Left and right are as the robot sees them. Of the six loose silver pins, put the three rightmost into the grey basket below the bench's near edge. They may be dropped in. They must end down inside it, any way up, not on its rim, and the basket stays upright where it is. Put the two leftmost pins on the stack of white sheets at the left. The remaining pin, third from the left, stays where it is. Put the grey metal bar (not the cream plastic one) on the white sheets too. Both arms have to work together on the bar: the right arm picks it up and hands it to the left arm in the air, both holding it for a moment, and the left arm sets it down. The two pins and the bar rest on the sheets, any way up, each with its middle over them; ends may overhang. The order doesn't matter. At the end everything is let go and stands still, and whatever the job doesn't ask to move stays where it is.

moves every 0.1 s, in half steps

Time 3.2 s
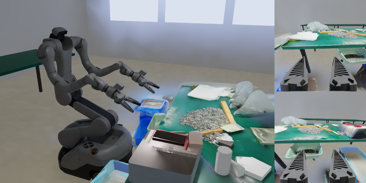C519 R500666636583543466462499407119e359645705 L544671744583547468464501407119e403645813 E500530

R497500503500494506460 L494498496503506503460 B500500498 E501499
R493500509502488510460 L487498495506512508460
R490490517501478519460 L476490488510520513460
R486490523502470527460 L468484485516528517460
R480484519500464532460 L462480485519534520460
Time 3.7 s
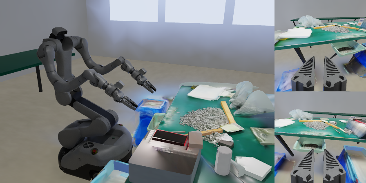C519 R497667642580557483481497402035e362641692 L536672740570559459447503415034e412638819 E500530

R476484516502462536478 L464476491521538524479
R473484509501462539494 L463476494523538525495
R472478501500462537500 L470472501522536523500
R472476496501470534500 L477470514526534522500
R475472493500476532500 L484466519526534522500e586310514
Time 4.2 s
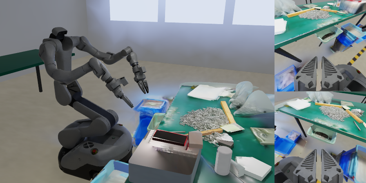C519 R489668651557582510517500401021e370620666 L519673732534581452419500442020e435609830 E500530

R478470500503508529500 L499452520513494512500
R495468493499518513500 L516452508503480501500
R481480501498540520500e520392455 L490480502505462502500e508478493
R463488509500556530500e541398483 L474490500509450505500
R449488519501568539500e560410514 L461492494509438507500
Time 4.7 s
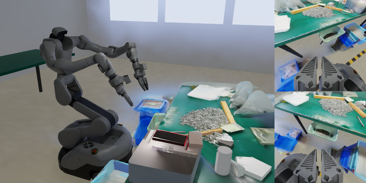C519 R489667654550587507508503400021e375604659 L519666732537583459428499431020e441592828 E500530

R439488525502576547500e568422535 L443496489509430511500e521406483
R428486534502582553500e562398524 L433500495511418517500e529314466
R426482530500578552500e552380511 L442490522514404518500e525254436
R426474515499576550500e545372505 L453492560517390521500e503222393
R428468488497570545500e536382503 L468498591520386522500e487248378
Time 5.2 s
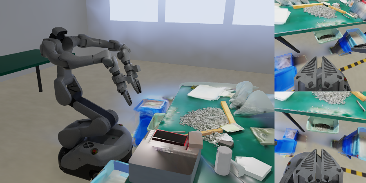C519 R486670665536593500485506401021e381595660 L503667713539586467445493417020e444573818 E500530

R437464468496560536500e525396498 L489498615523384519500e469278366
R454464461492544523500e507416486 L519488624523398508500e463326388
R481468469492522507500e493438477 L539468605521422498500e462374414
R517478499493494488500 L539450547509460490500e473428450
R521506524494478481500 L518466497501490493500
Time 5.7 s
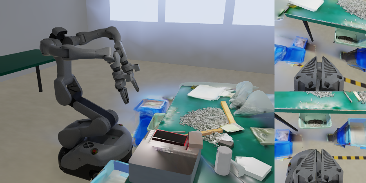C519 R481667663529595491470500404021e381583657 L502666728542591498494501400020e440547801 E500530

R512520530496474480500 L500494489
R509524533497474482500e460508465 L498506490500502500500
R506520526497482488500e470502475 L492516480
R506510515496488491500 L488522470500504500500
R505502507498494494500 L486524465500506500500
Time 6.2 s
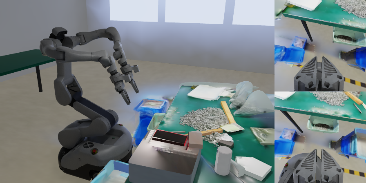C519 R484671669541591495487500401021e374585651 L500669724542591497492501400020e439548797 E500530

R496506502 L486522465500506500500
R497506497 L489518472
R497506499 L492514480500504500500
R497506499 L497506488
R497506499 L500502494
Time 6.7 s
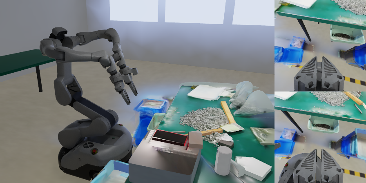C519 R483671669542591495487500401021e373585650 L499672719542591496489501401020e439550793 E500530

R497504499
R499502498
B505499500
B510498500
B515497500
B519496500
B521494500
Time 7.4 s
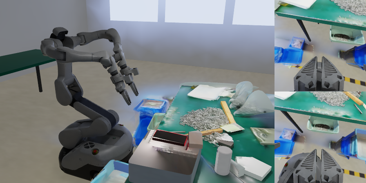C519 R485671668542591495487500401021e375585649 L501672718542591496489501401020e441551791 E500530

B522494500
B522493499
B522493499
B522493500
B522493500
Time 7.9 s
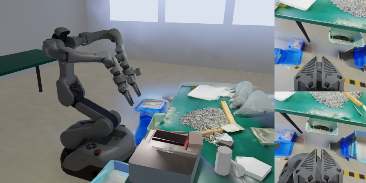C519 R490671664542591495487500401021e380585646 L506672714542591496489501401020e446551788 E500530

B522493500
B522493500
B522493500
B522493500
B522493500
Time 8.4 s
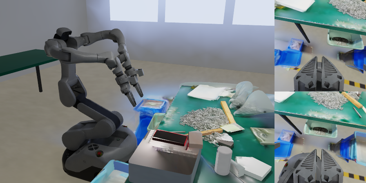C519 R495671661542591495487500401021e385585642 L510672711542591496489501401020e451551784 E500530

B522493500
B522493500
B522493500
B522493500
B522493500
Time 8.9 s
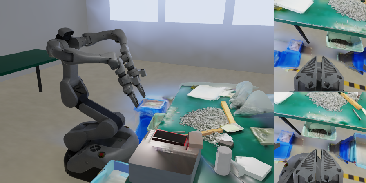C519 R500671657542591495487500401021e390585639 L515672707542591496489501401020e456551781 E500530

B522493500
B522493500
B522493500
B522493500
B522493500
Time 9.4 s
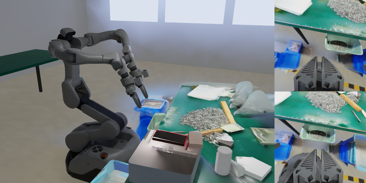C519 R505671654542591495487500401021e395585635 L520672703542591496489501401020e461551777 E500530

B522493500
B522493500
B523493500
B523493500
B523493500
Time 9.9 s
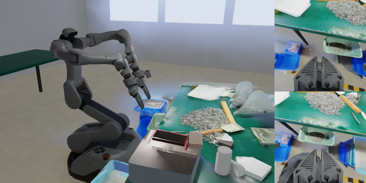C519 R510671650542591495487500401021e400585631 L525672700542591496489501401020e466551774 E500530

B522493500
B522493500
B522493500
B522493500
B522493500
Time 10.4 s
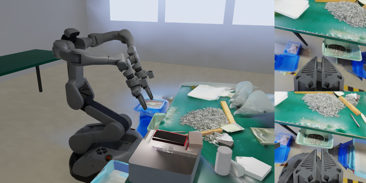C519 R515671646542591495487500401021e404585628 L530672696542591496489501401020e470551770 E500530

B522493500
B522493500
B522493500
B522493500
B522493500
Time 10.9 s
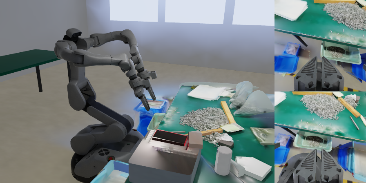C519 R520671643542591495487500401021e409585624 L535672693542591496489501401020e475551766 E500530

B522493500
B522493500
B522493500
B522493500
B522493500
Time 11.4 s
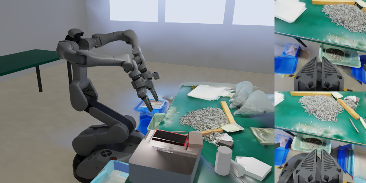C519 R524671639541591495487500401021e414585621 L540672689542591496489501401020e480551763 E500530

B522493500
B522493500
B522493500
B522493500
B523493500
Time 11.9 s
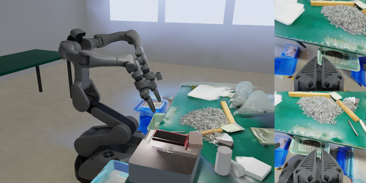C519 R529671636541591495487500401021e419585617 L545672685542591496489501401020e485551759 E500530

B523493500
B523493500
B522493500
B522493500
B522493500
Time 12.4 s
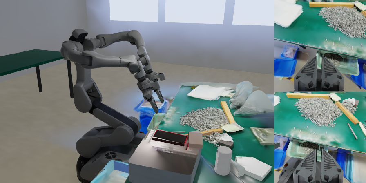C519 R534671632541591495487500401021e424585613 L550672682542591496489501401020e490551756 E500530

B522493500
B522493499
B522493500
B522493500
B522493500
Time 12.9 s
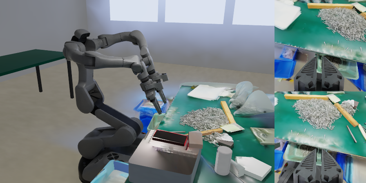C519 R539671628541591495487500401021e429585610 L555672678542591496489501401020e495551752 E500530

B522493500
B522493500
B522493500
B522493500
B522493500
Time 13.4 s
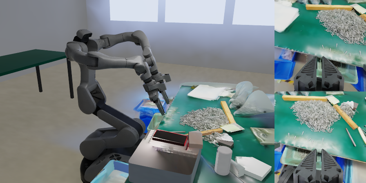C519 R544671625541591495487500401021e434585606 L559672675542591496489501401020e500551748 E500530

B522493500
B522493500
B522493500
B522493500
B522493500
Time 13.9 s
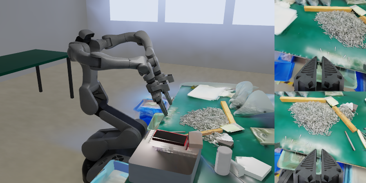C519 R549671621541591495487500401021e439585603 L564672671542591496489501401020e505551745 E500530

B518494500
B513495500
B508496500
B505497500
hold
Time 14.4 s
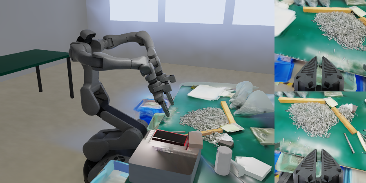C519 R551671619541591495487500401021e441585600 L567672669542591496489501401020e507551743 E500530

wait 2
R490504491 L513504499
R480508482 L525508498
R472516473 L534514499
R467520468 L539520499499500498500
R474520474 L530522500
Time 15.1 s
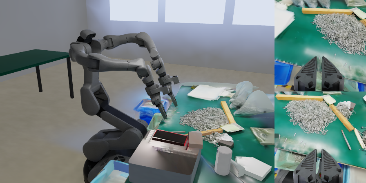C519 R546674614541591495488500401021e436586597 L574674668542590495489500401020e507554741 E500530

R482518483 L518520501
R493510494 L507512501
R497504499 L502506504
L502502504
L502502504
L502502504
L502502504
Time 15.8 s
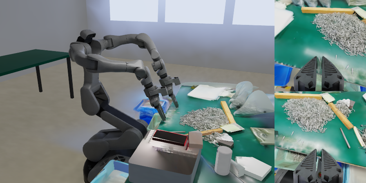C519 R544676613541591495487500401021e434587596 L575676668542590495489500401020e507555739 E500530

hold
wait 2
R504500498502498499500 L503500501
R508502499 L504502500
R508504494 L506504500501498502500
R508506499 L506506500
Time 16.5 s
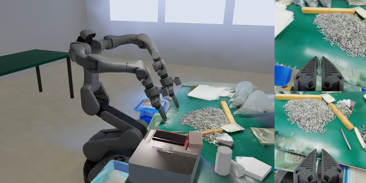C519 R546676613542591496488501401021e435587597 L577676669542590496489501401020e507556739 E500530

R508506499 L501506497
R508506499 L498506496
R504506498 L497506497
R500508500 L497506497
R498508501 L498506496
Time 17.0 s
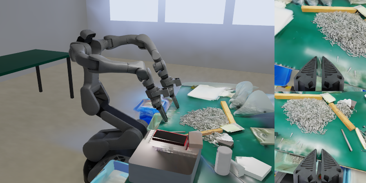C519 R547678612542591496488501401021e436588597 L577678669542591496489501401020e507557738 E500530

R498508501 L499506498
R500506500 L500506500
R500506500 L500506500
R500504500500500500495 L500506500500500500495
R500506500500500500495 L500506500500500500495
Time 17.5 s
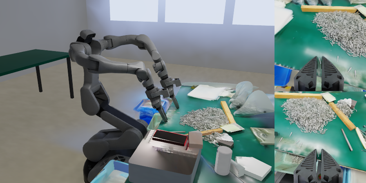C519 R547678612542591495488500401018e436588598 L577678669542591496489501401018e507557738 E500530

R501506502500500500495 L499506498500500500495
R501504502502500499495 L497502499500500500495
R498504501502500499495 L497502499500500500495
R498502501500500500495 L497502499500500500495
R499502503500500500495 L498502501500500500495
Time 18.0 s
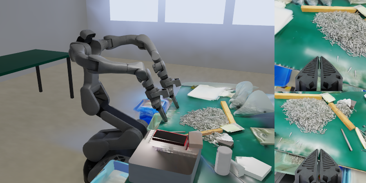C519 R547678612543590495488500401006e435588597 L577679668542590496489501401006e507558738 E500530

R500502504501500502495 L500502500500500500495
R499500503 L500500500e503508503
hold
hold
hold
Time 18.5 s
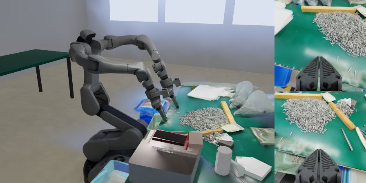C519 R547678612542590495488501401003e435588598 L577678668543590496489501401003e507558738 E500530

L497500499499500503508
L497504499
L499504498
L502506499
L500500500
hold
R500498500 L500498500
R498496501
R497494499
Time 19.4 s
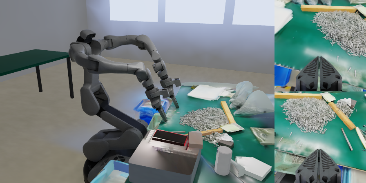C519 R547678612542591495488501401003e435588598 L577679669542591496489500401003e508558739 E500530

R498494501
R500496500
R502496499
R502496499
R502494499
R502496499
hold
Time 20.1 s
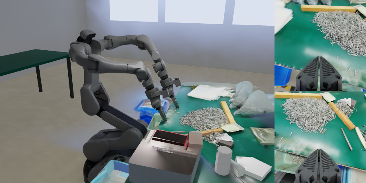C519 R547678612542591495488501401003e435588597 L576678669542591496489500401003e508557740 E500530

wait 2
R496482512 L505484507
R493468525500498500500 L510466513
R485472563499490498500 L535466542499510498500
R476484594499486498500 L554474568498518496500
R473498602501486497500 L571484594500520496500
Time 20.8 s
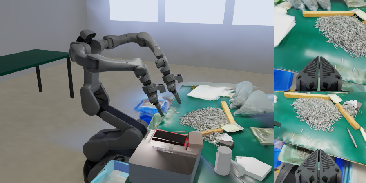C519 R542674626542591497494500400003e434587597 L583673678542590492480500402003e509553748 E500530

R476508594501488497500 L575486599498520496500
R480518567500492500500 L574488601498520496500
R486520545 L578486604498520496500
R493514520501498502519 L577486602498520496500e503506566
R496510510501498502519 L576488605498520496500e504512557
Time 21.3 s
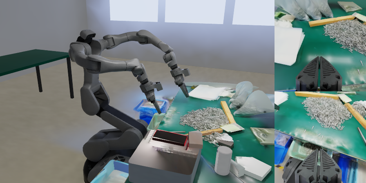C519 R539675638543590500499500400013e435588597 L602668700544588481460500408003e510551764 E500530

R496508502500500500513 L569500610499520498500
R496508502e498484496 L569500610499520498500
R509494496500504500500e509476501 L570494601499520498500
R530466494501508497500 L568492595499518498500
R553466487500518500500 L553502576499516498500e509532485
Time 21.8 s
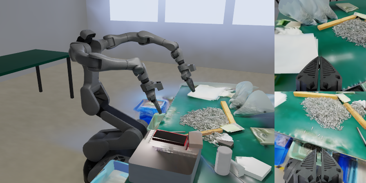C519 R541674637542591498495500400020e437585598 L620666724541587472444500417003e511555767 E500530

R573470483500524500500 L542510559501512497500e510538483
R580490484499520498500 L523526540
R574512485499514498500 L517530525
R547524494500508500500e534494529 L511530515
R524528496e519492516 L508530514
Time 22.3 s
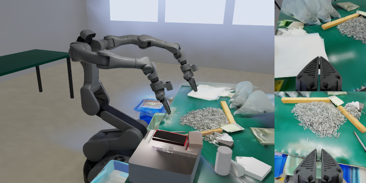C519 R556674634541591493482501402020e448584607 L625669732541586470441501419003e513562763 E500530

R516510496 L503522507500502500518
R508502494 L500514504500502500518
R501504493 L498506505503500501511
R500504494 L498504505
R500504494e498484494 L500492504
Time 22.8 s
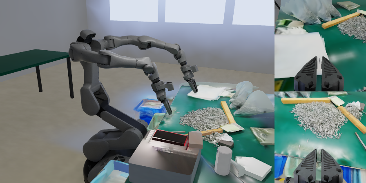C519 R557675633541591493482500402020e449583608 L625671732541586470441500419020e513563761 E500530

R500504494e498482494 L500480504
R504496500 L501472502
L502470504
R499504498 L500484504
R499504498 L500496504
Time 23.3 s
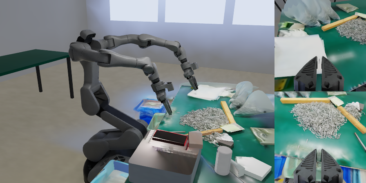C519 R557675633541591492482500402020e449582608 L625665732541586470441500420020e512560762 E500530

L500502506
L500502506
L500502506
L500504504
L502504504
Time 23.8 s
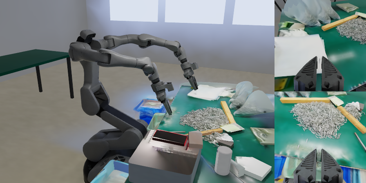C519 R557675633541591492482500402020e449581607 L625665732541587471441501420020e512560762 E500530

L501502502
hold
hold
hold
hold
R503500501
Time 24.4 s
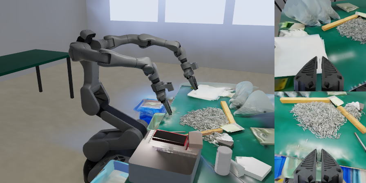C519 R557675633541591492482500402020e449581608 L625665732541587471440501420020e512560762 E500530

R506504500
R507508501
R506510500
R502514499
R497516499
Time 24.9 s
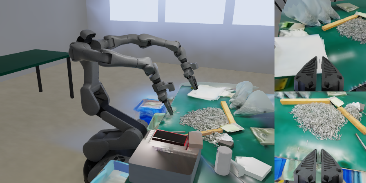C519 R559675633542591493481501402020e450582609 L625665732541587471441501420020e512560762 E500530

R496516500
R497516499e498496496
R498516496e498496496
R504504498
R502506499499498498495
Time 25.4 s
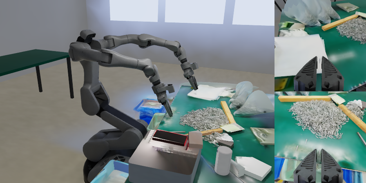C519 R559678633542591493482500402019e450582609 L625665732541587471441501420020e512560762 E500530

R502510499499498498495
R499508498500500500495
R497508499501500502495
R496508500501500502495
R494508502501500502495
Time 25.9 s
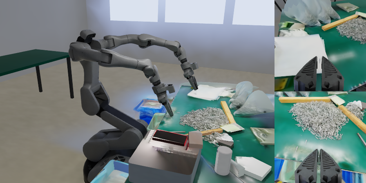C519 R560678633542590493482501402008e450582609 L625665732541587471441501420020e512560762 E500530

R494508502501500502495
R494508502500498500495
R496506502
R496506502
R496506502
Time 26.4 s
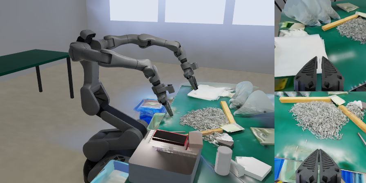C519 R559678633543590493482501402003e450582608 L625665732541587471441501420020e512560762 E500530

R496506502499500503508
R496508502
R496506502
R496506502
R500500500
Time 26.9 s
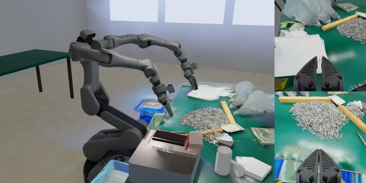C519 R559678633542590493482500402003e450582609 L625665732541587471441501420020e512560762 E500530

hold
R498498501
hold
R498496501
R498496501
R498496501
R501496502
R501496502
R501496502
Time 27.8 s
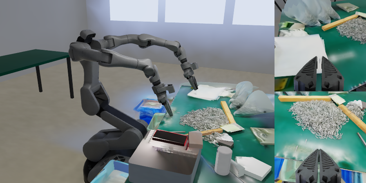C519 R559678633541591493482500402003e450581609 L625665732541587471441501420020e512560762 E500530

R503496501
R503496501
hold
R493484505
R485470511499498498500
R462474529501488497500
R440484544501482497500
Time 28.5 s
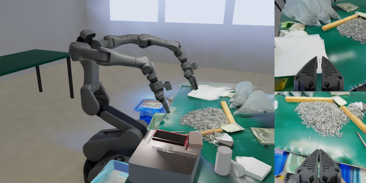C519 R553674638542591495488501401003e447579605 L625665732541587471441501420020e512560762 E500530

R433502543499482498500
R438514534500484500500
R454520519498488501500
R472518510498492501500
R488512503500496500518
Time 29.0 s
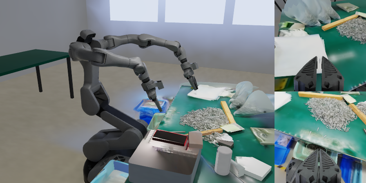C519 R542675646543590500499500400006e440579600 L625665732541587471441501420020e512560762 E500530

R495510498500500500518
R498508494500500500512
R498510496e502492499
R496510495e503492501
hold
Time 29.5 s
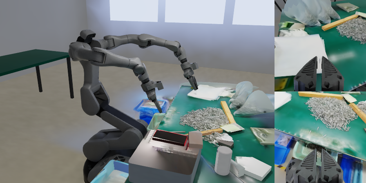C519 R541676645543590500500501400020e440578599 L625665732541587471441501420020e512560762 E500530

hold
hold
hold
hold
hold
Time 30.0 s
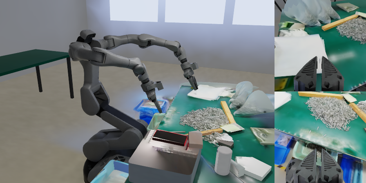C519 R541677645543590500499501400020e440578599 L625665732541587471441501420020e512560762 E500530

hold
R506494498498508501500
R511488495498514501500
R526480494500526500500
R537472491502534499500
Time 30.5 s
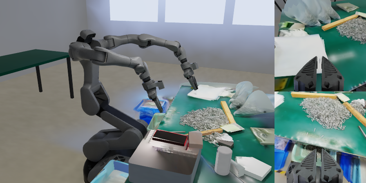C519 R544674643542591494486500401020e443577602 L625665732541587471441501420020e512560762 E500530

R546474490502538499500e542476534
R547482487500542500500e548476543
R557482481497542499500
R554492484499542498500
R548508491500536500500
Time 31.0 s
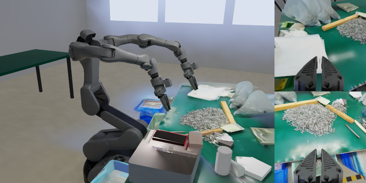C519 R555671638537590479452499412020e453575612 L625665732541587471441501420020e512560762 E500530

R543520493501528502500e543506558
R533526497503514501500e532502545
R533518495
R516510498
R500512500
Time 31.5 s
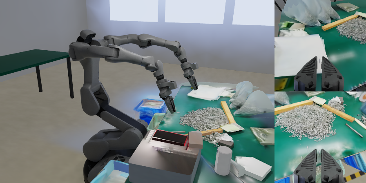C519 R562674637535590476444500417020e459577620 L625665732541587471441501420020e512560762 E500530

R496510502
R496510502
R496508502
R496508500
R496506502
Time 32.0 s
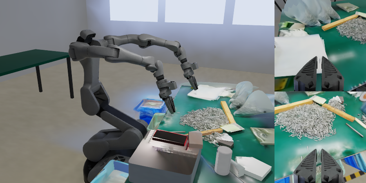C519 R562675637535591476444500417020e459577620 L625665732541587471441501420020e512560762 E500530

R498504501
hold
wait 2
R502500499
R504504498
R504506498
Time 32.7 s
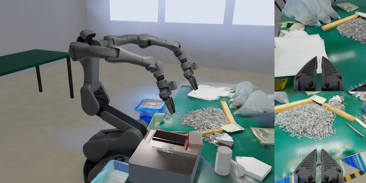C519 R562675637535591477444500417020e459578620 L625665732541587471441501420020e512560762 E500530

R505508496
R503508497
R501508497
R502508499e504494505
R504506498e504492505
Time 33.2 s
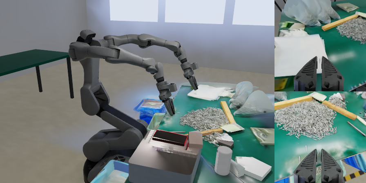C519 R561678637534591477444500417020e459578621 L625665732541587471441501420020e512560762 E500530

R508496499e504494505
R512502502
R511500500499502498495
R508500499499502498495
R506500500499502498495
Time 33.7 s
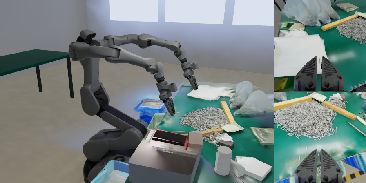C519 R562678637534591476443500418015e460578622 L625665732541587471440501420020e512560762 E500530

R504500498499500498495
R504500498499500498495
R503500497500500500495
R503500497500500500495
R502500499500500500495
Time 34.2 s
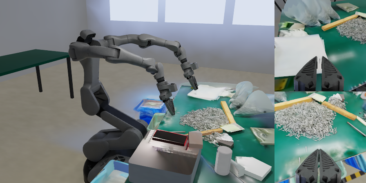C519 R563678636535591476443500418003e460578622 L625665732541587471440501420020e512560762 E500530

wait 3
R500500500500500500508
R500504500
R500506500
R500508500
R500500500
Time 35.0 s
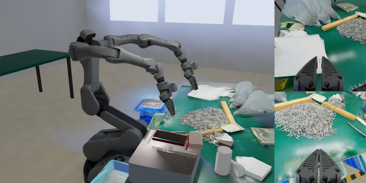C519 R563678636535591476443500418003e459578621 L625665732541587471440501420020e512560762 E500530

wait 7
R493486505500498500500
R489470509500496500500
R473470524502476499500
R460476538502458499500
R442488543500448500500
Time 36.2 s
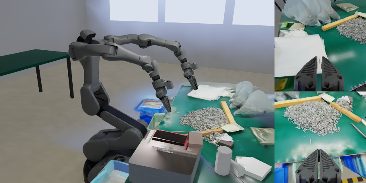C519 R555675643539591484462500408003e455572614 L625665732541587471440501420020e512560762 E500530

R437494546500444500500
R443504539500450500500
R452510531500458500500
R469512519500472500500
R480510508500482500500
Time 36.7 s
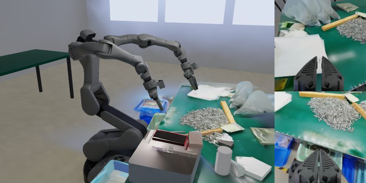C519 R544677652542591499497501400003e447568606 L625665732541587471440501420020e512560762 E500530

R492504501500492500518
R497500497500498500518
R501498497500500500512
hold
hold
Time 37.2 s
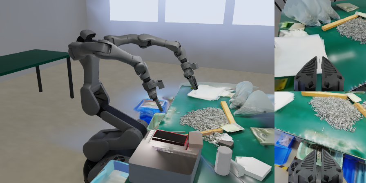C519 R543677653542591501500501400020e446568605 L625665732541587471440501420020e512560762 E500530

hold
hold
hold
hold
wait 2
R501482487 L489502483
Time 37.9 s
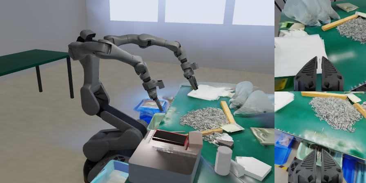C519 R543676652542591500500501400020e446567604 L625666732541587471441501420020e512559763 E500530

R503464475 L475502465
R508452440499498498500 L453498433499498503500
R510450414500498496500 L439498417
R514470382500498494500 L427500403502498504500
R515490368 L424502400502496504500
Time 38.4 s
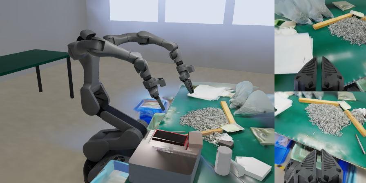C519 R545668634544590502503501400020e438563599 L611667714540588473443500418020e511554770 E500530

R510504362498500496500e458530467 L420504397e501506513
R511504364498500496500e463534472 L420506397503498501500e504516505
R506514368503500497500 L414522403504496505500
R508512369503498497500 L416522401502498506500
R508512367501498497500 L420514390502498504500
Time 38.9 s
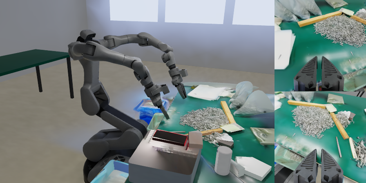C519 R549668600548588503506500400020e431569594 L592668689539589476447500415020e511556767 E500530

R507514365499500498500 L420510390
R507522380499500498500 L419510388502500504500e506524446
R509528397e510542504 L417510389502498504500e503524438
R507532434e510542504 L424528406
R501536465 L434528413501500502500
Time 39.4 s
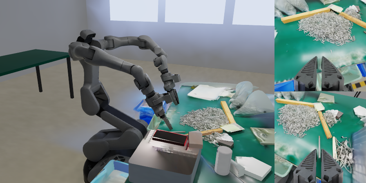C519 R550673575549587503506500400020e433575595 L574672665537590478449500414020e512559754 E500530

R501524491 L456526440
R504508500 L474526463
R506502504 L489516485e495496478
R505502502 L498506494e496490484
R505502502 L505490491
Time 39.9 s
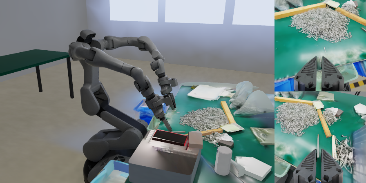C519 R550675575548587503506500400020e433577595 L569676659537591478449500414020e511561748 E500530

R503502503 L501492493
R503500503 L500496496
L501496497
hold
hold
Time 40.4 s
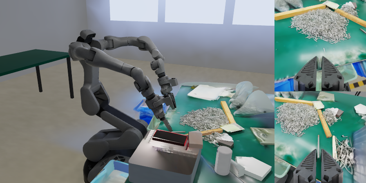C519 R550675575549587503506500400020e433577595 L569675658537590478449500414020e511560748 E500530

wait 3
R505500502499500498500 L504500498
R508504503 L507504497501498502500
R509506507 L509506496
R509508507502500499500 L507510497e493492473
R508508503 L502514499e493490477
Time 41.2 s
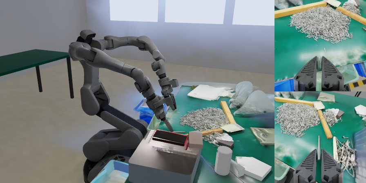C519 R552676575550587503507499400020e434578596 L570678658536591479449500414020e510560745 E500530

R503508503 L508496492
R503508503 L504500494
R503508503 L502506499
R501508502 L503508501
R501506502 L501512502
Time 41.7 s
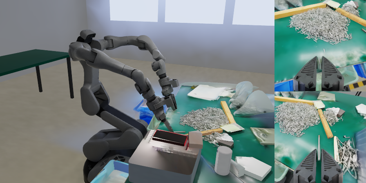C519 R552678576550587503507499400020e434579596 L570677657536591478449500414020e509559744 E500530

R503506501502502499495 L501512502502500499495e496498486
R503508501502502499495 L501512502502500499495e496498486
R501506502500500500495 L501504497500500500495e497500488
R500506500500500500495 L503500497500500500495
R500506500500500500495 L502504506502500499495
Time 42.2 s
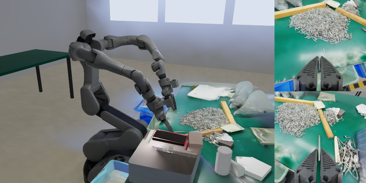C519 R552678576551586503506500400011e434580596 L570678657537591479449500414009e509558743 E500530

R495502498500500500495 L500504504502500499495
R497500497501502502495 L501502502501500502495
R497500497501502502495e505504502 L503502503
R497500497501502502495
R494506496501500502495
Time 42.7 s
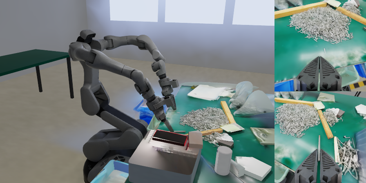C519 R552678576551586503506500400008e434580596 L570678658536591479449500414000e509558743 E500530

R496506500501500502508
R497504499
R497506499 L500506500
R498510501 L500508500
R498512501 L500510500
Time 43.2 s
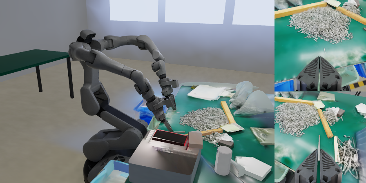C519 R552678576550586503506500400008e434580596 L570678658536591479449500414000e509558743 E500530

R500500500 L500500500
hold
R500500500
R498498501
R497496499
R497496499
hold
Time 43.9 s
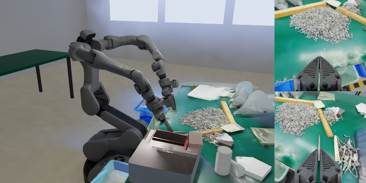C519 R551678576550586503506500400008e433580595 L570678658536591479449500414000e509558743 E500530

hold
hold
hold
hold
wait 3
R502484506 L504488505
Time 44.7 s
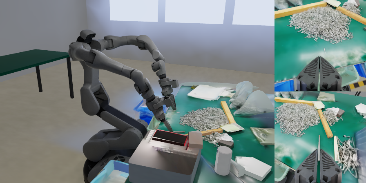C519 R551677576550586503506500400008e433579595 L570678658536591479449500414000e509558743 E500530

R504464509 L508472510
R512444534496490495500 L531470528498498496500
R519434557492478492500 L547476545498496494500
R522442564490474491500 L550486553498494496500
R525452559491476493500 L549492549498494496500
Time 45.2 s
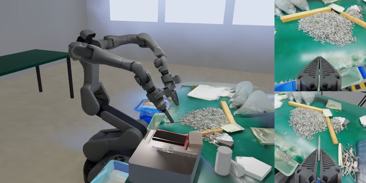C519 R554665587552585506519495402008e431573594 L577672666538590479451500413000e510555749 E500530

R517470541493484494500 L534498534
R513480525496490495500e499500498 L522500521
R506492508497494499500 L511500511
R503500503 L509502507
R502504499 L506502504
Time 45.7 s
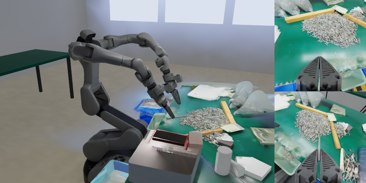C519 R555662592554584507526492404008e430571594 L580672669539590479452500412000e510555752 E500530

R504504498 L505502502
R503504501 L506502504
L506502504
L505502502
hold
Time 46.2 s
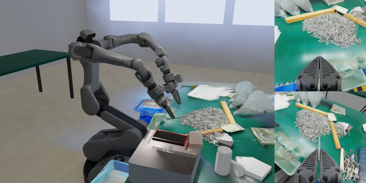C519 R555662592553584507526492404008e431571594 L580672670539590479452501412000e510555753 E500530

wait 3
R506496519498494496500 L508500510499498498500
R512490538496488495500 L519500520
R521478571492478492500 L537496541498496496500
R530468594489468489500 L550494557498494496500
R536470617486462488500 L564492575496494495500
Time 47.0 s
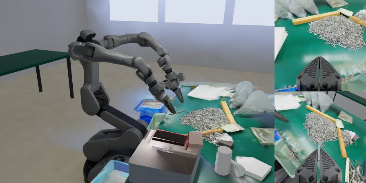C519 R559659607556582511541484410008e432570594 L589671679543588479454501411000e511555758 E500530

R536478624486460488500 L575492588496492495500
R537486630486458488500e533510517 L581492596498490494500
R535494631487460490500e537516521 L580490594498490494500e504516550
R526510634488460492500 L580490594497492493500e503520549
R527510634485458491500 L575504601497490497500
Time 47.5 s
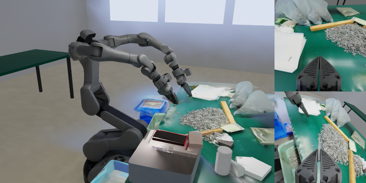C519 R569656638559578521567468433008e440571599 L609668701550584479460501408000e511556769 E500530

R531502637485458491500 L574502599497490497500
R530504635485460491500 L577498596498492494500
R527506617488464492500e547522539 L573500593498492494500
R521508604491468493500e540526540 L572498589498492494500
R514512570494478496500 L559506573498492496500e506526500
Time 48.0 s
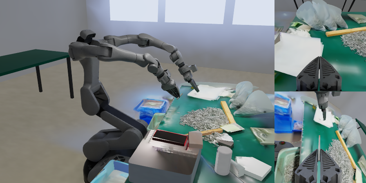C519 R576656666557577530581456461008e450573608 L629665724556581481467501406000e512559771 E500530

R509506548497486497500 L543514556499494498500e507528495
R505502524497492499500 L520532537
R502504514 L514532522
R502502504 L508528510
L506530508
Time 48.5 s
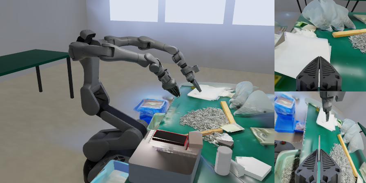C519 R577656672556576532582454466008e453574611 L634670732556580482469500405000e513564769 E500530

L501520502500500500521
L499512498500500500521
L497506499500500500514
L499502498
L499490498
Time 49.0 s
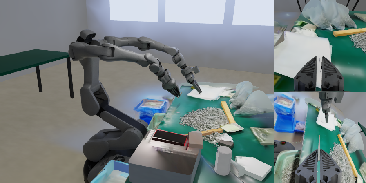C519 R577656672556576532582454466008e453574611 L634671732557580482468501405020e513565769 E500530

L499478498
L498470496
L500468496
L500478494
L500492494
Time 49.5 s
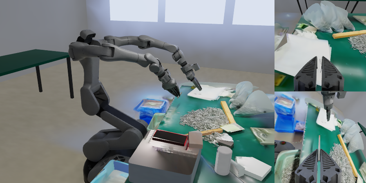C519 R577656672556576532582454466008e453574611 L635665732557580482469501405020e512562770 E500530

L498500494
L500500496
L500500496
L500500494
L498500494
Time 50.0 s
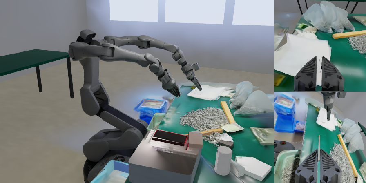C519 R577656671556577532582454466008e453574611 L634665732557580482469501405020e512561770 E500530

hold
hold
hold
hold
L493492494501508497514
L486482488502518495514
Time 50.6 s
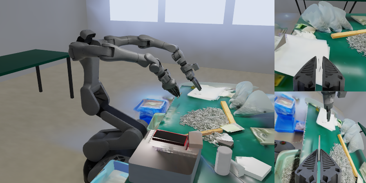C519 R577656671556577532582454466008e453574611 L633664730557580480465501406029e511560773 E500530

L474470480502534490508
L464460471503544486500
L452458463504552483500
L446460458503556481500
L437470453503556481500
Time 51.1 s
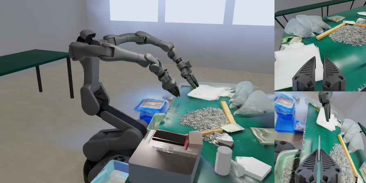C519 R577656671556577532582454466008e453574611 L622656721554574459430513430033e506555789 E500530

L433476452503556481500
L429480449503558481500e478510552
L429480449503558481500e483514542
L426492453504558483500
L424494453506558484500
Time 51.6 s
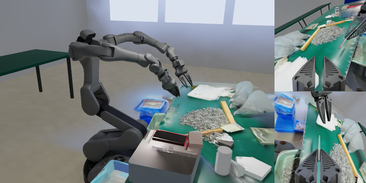C519 R577656671556577532582454466008e453574611 L604651708539568438408529474033e502556799 E500530

L426490453506558482500
L428486452506558482500
L430490456506558482500
L426496453506560482500
L443508452505548487500
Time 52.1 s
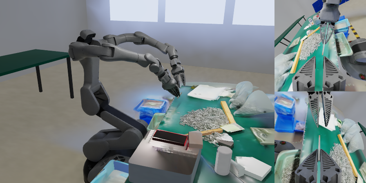C519 R577656671556577532582454466008e453574611 L586646696515567427413544522033e504557796 E500530

L459518452504534490500e524524464
L476528462503518497500e518524475
L486538476503506501500
L494528490
L497514497
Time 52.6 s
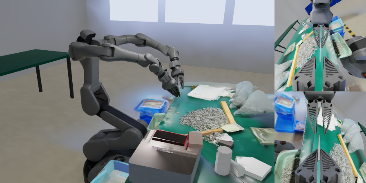C519 R577656671556577532582454466008e453574611 L582649689509567427417546532033e507560791 E500530

L496510502
L496510502
L498508501
L498508501
L498506501
L498504501
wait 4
L502512490
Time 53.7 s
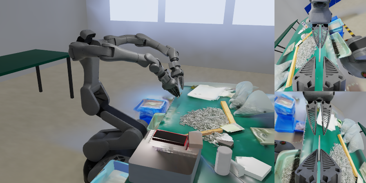C519 R577656671556577532582454466008e453574611 L582650688509568427418546533033e507560791 E500530

L504520483
L503524477
L503522475
L503518477
L503514477
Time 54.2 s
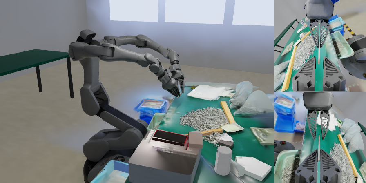C519 R577656671556577532582454466008e453574611 L583656684509568428418546533033e509563787 E500530

L502506484498500501494
L501498491498500501494
L502494495498500501488
L502494495498500501488
L500496496498500501488
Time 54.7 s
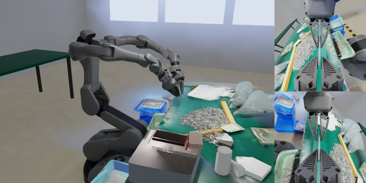C519 R577656671556577532582454466008e453574611 L583657683509568427417546533014e509563785 E500530

L500496496498500501492
L501498497500500500493
L502498499500500500495
L502498499500500500495
L502500499500500500495
L502500499500500500504
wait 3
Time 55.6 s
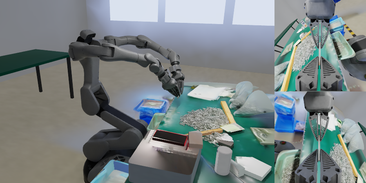C519 R577656671556577532582454466008e453574611 L583657683509568427417546533007e509563785 E500530

R500502500500500500528
R500502500500500500528
R489488494500500500517
R478474490
R466458464 L508500518
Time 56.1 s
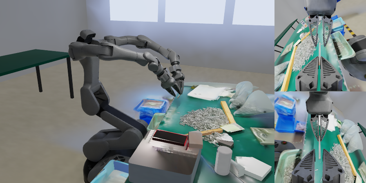C519 R574652670556576532582454466034e450571608 L583656683509568427417546533007e509564786 E500530

R454450446 L518500538
R456462431 L536506565500490504500
R464476428 L547512582497480508500
R478488446 L560516588495460515500
R486492467e477510481 L566520585496444521500
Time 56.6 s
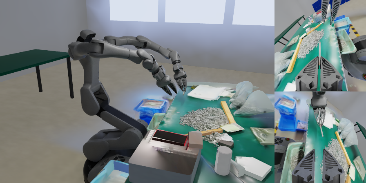C519 R565646656556576532582454466034e440566599 L594657699518567428409540514007e507565790 E500530

R494498485e490512491 L568522585495438524500
R496504495 L572516585494438522500e480504545
R498506501 L570520586496438521500e484506535
L562534587495438526500
L561532585495438526500
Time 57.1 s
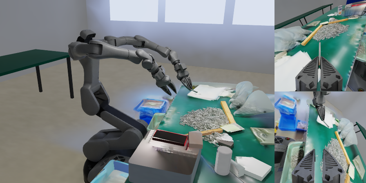C519 R565646655556576532582454466034e438568598 L613660719542568440410520461007e504565798 E500530

L567524583495438524500
L567524583497440523500
L566526581497440523500
L554526568497448519500
L543530558499456518500e522516458
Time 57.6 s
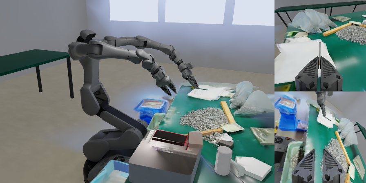C519 R565646655556576532582454466034e438568598 L630663738555574461439503420007e507565792 E500530

L529530538498472512500
L509544527499486509500
L506540519502496506500
L508530514
L506530510
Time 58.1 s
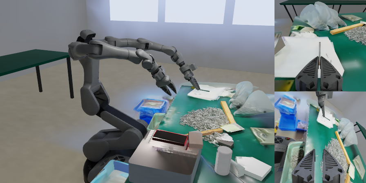C519 R565646655556576532582454466034e438568598 L634669744555576466447500415007e510569785 E500530

L505532511
L500522506
L498514505
L497508503
L497508503
L497508503
L497508503
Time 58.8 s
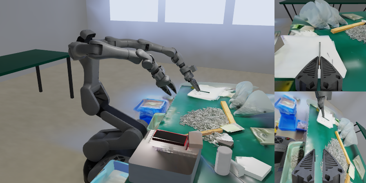C519 R565646655556576532582454466034e438568598 L634672744555576466447500415007e511570783 E500530

L500506504
L500504504
hold
hold
L500502500500500500522
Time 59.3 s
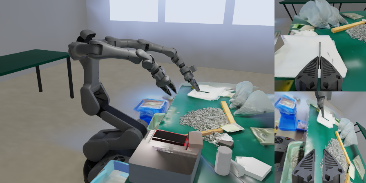C519 R565646655556576532582454466034e438568598 L634673745554577466447500415010e511570783 E500530

L500500500500500500522
L500500500500500500514
L502498499
L498480501
L495462504
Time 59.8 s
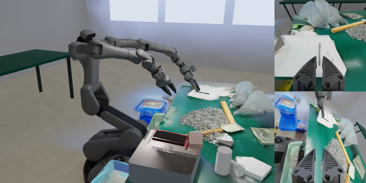C519 R565646655556576532582454466034e438568598 L634671745554577466447500415027e510569785 E500530

L489442509
L484430513
L487442510
L492456508
L497478503
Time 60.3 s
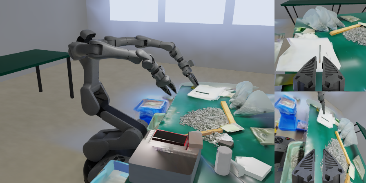C519 R565646655556576532582454466034e438568598 L630661748554577467447501415027e506563793 E500530

L502486499
L501494497
L500494496
L500494496
L502494495
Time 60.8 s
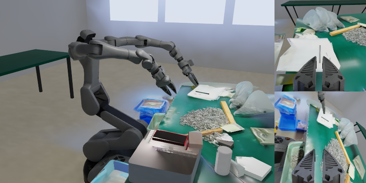C519 R565646655556576532582454466034e438568598 L630660748554577466447500415027e506563793 E500530

L502496499
hold
hold
hold
hold
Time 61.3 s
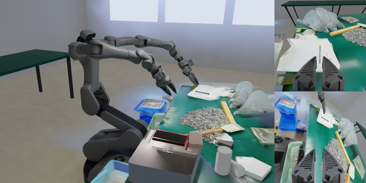C519 R565646655556576532582454466034e438568598 L630659748555577466447500415027e506563793 E500530

hold
hold
hold
hold
hold
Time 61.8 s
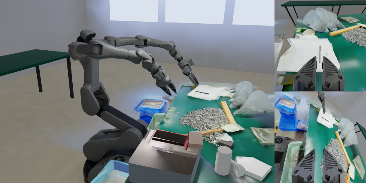C519 R565646655556576532582454466034e438568598 L630659748555577466447500415027e506563793 E500530

hold
hold
hold
hold
hold
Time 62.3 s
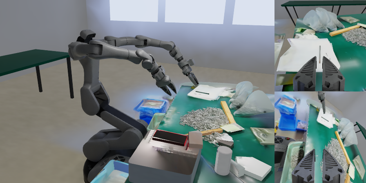C519 R565646655556576532582454466034e438568598 L630659748555577466447500415027e506563793 E500530

done
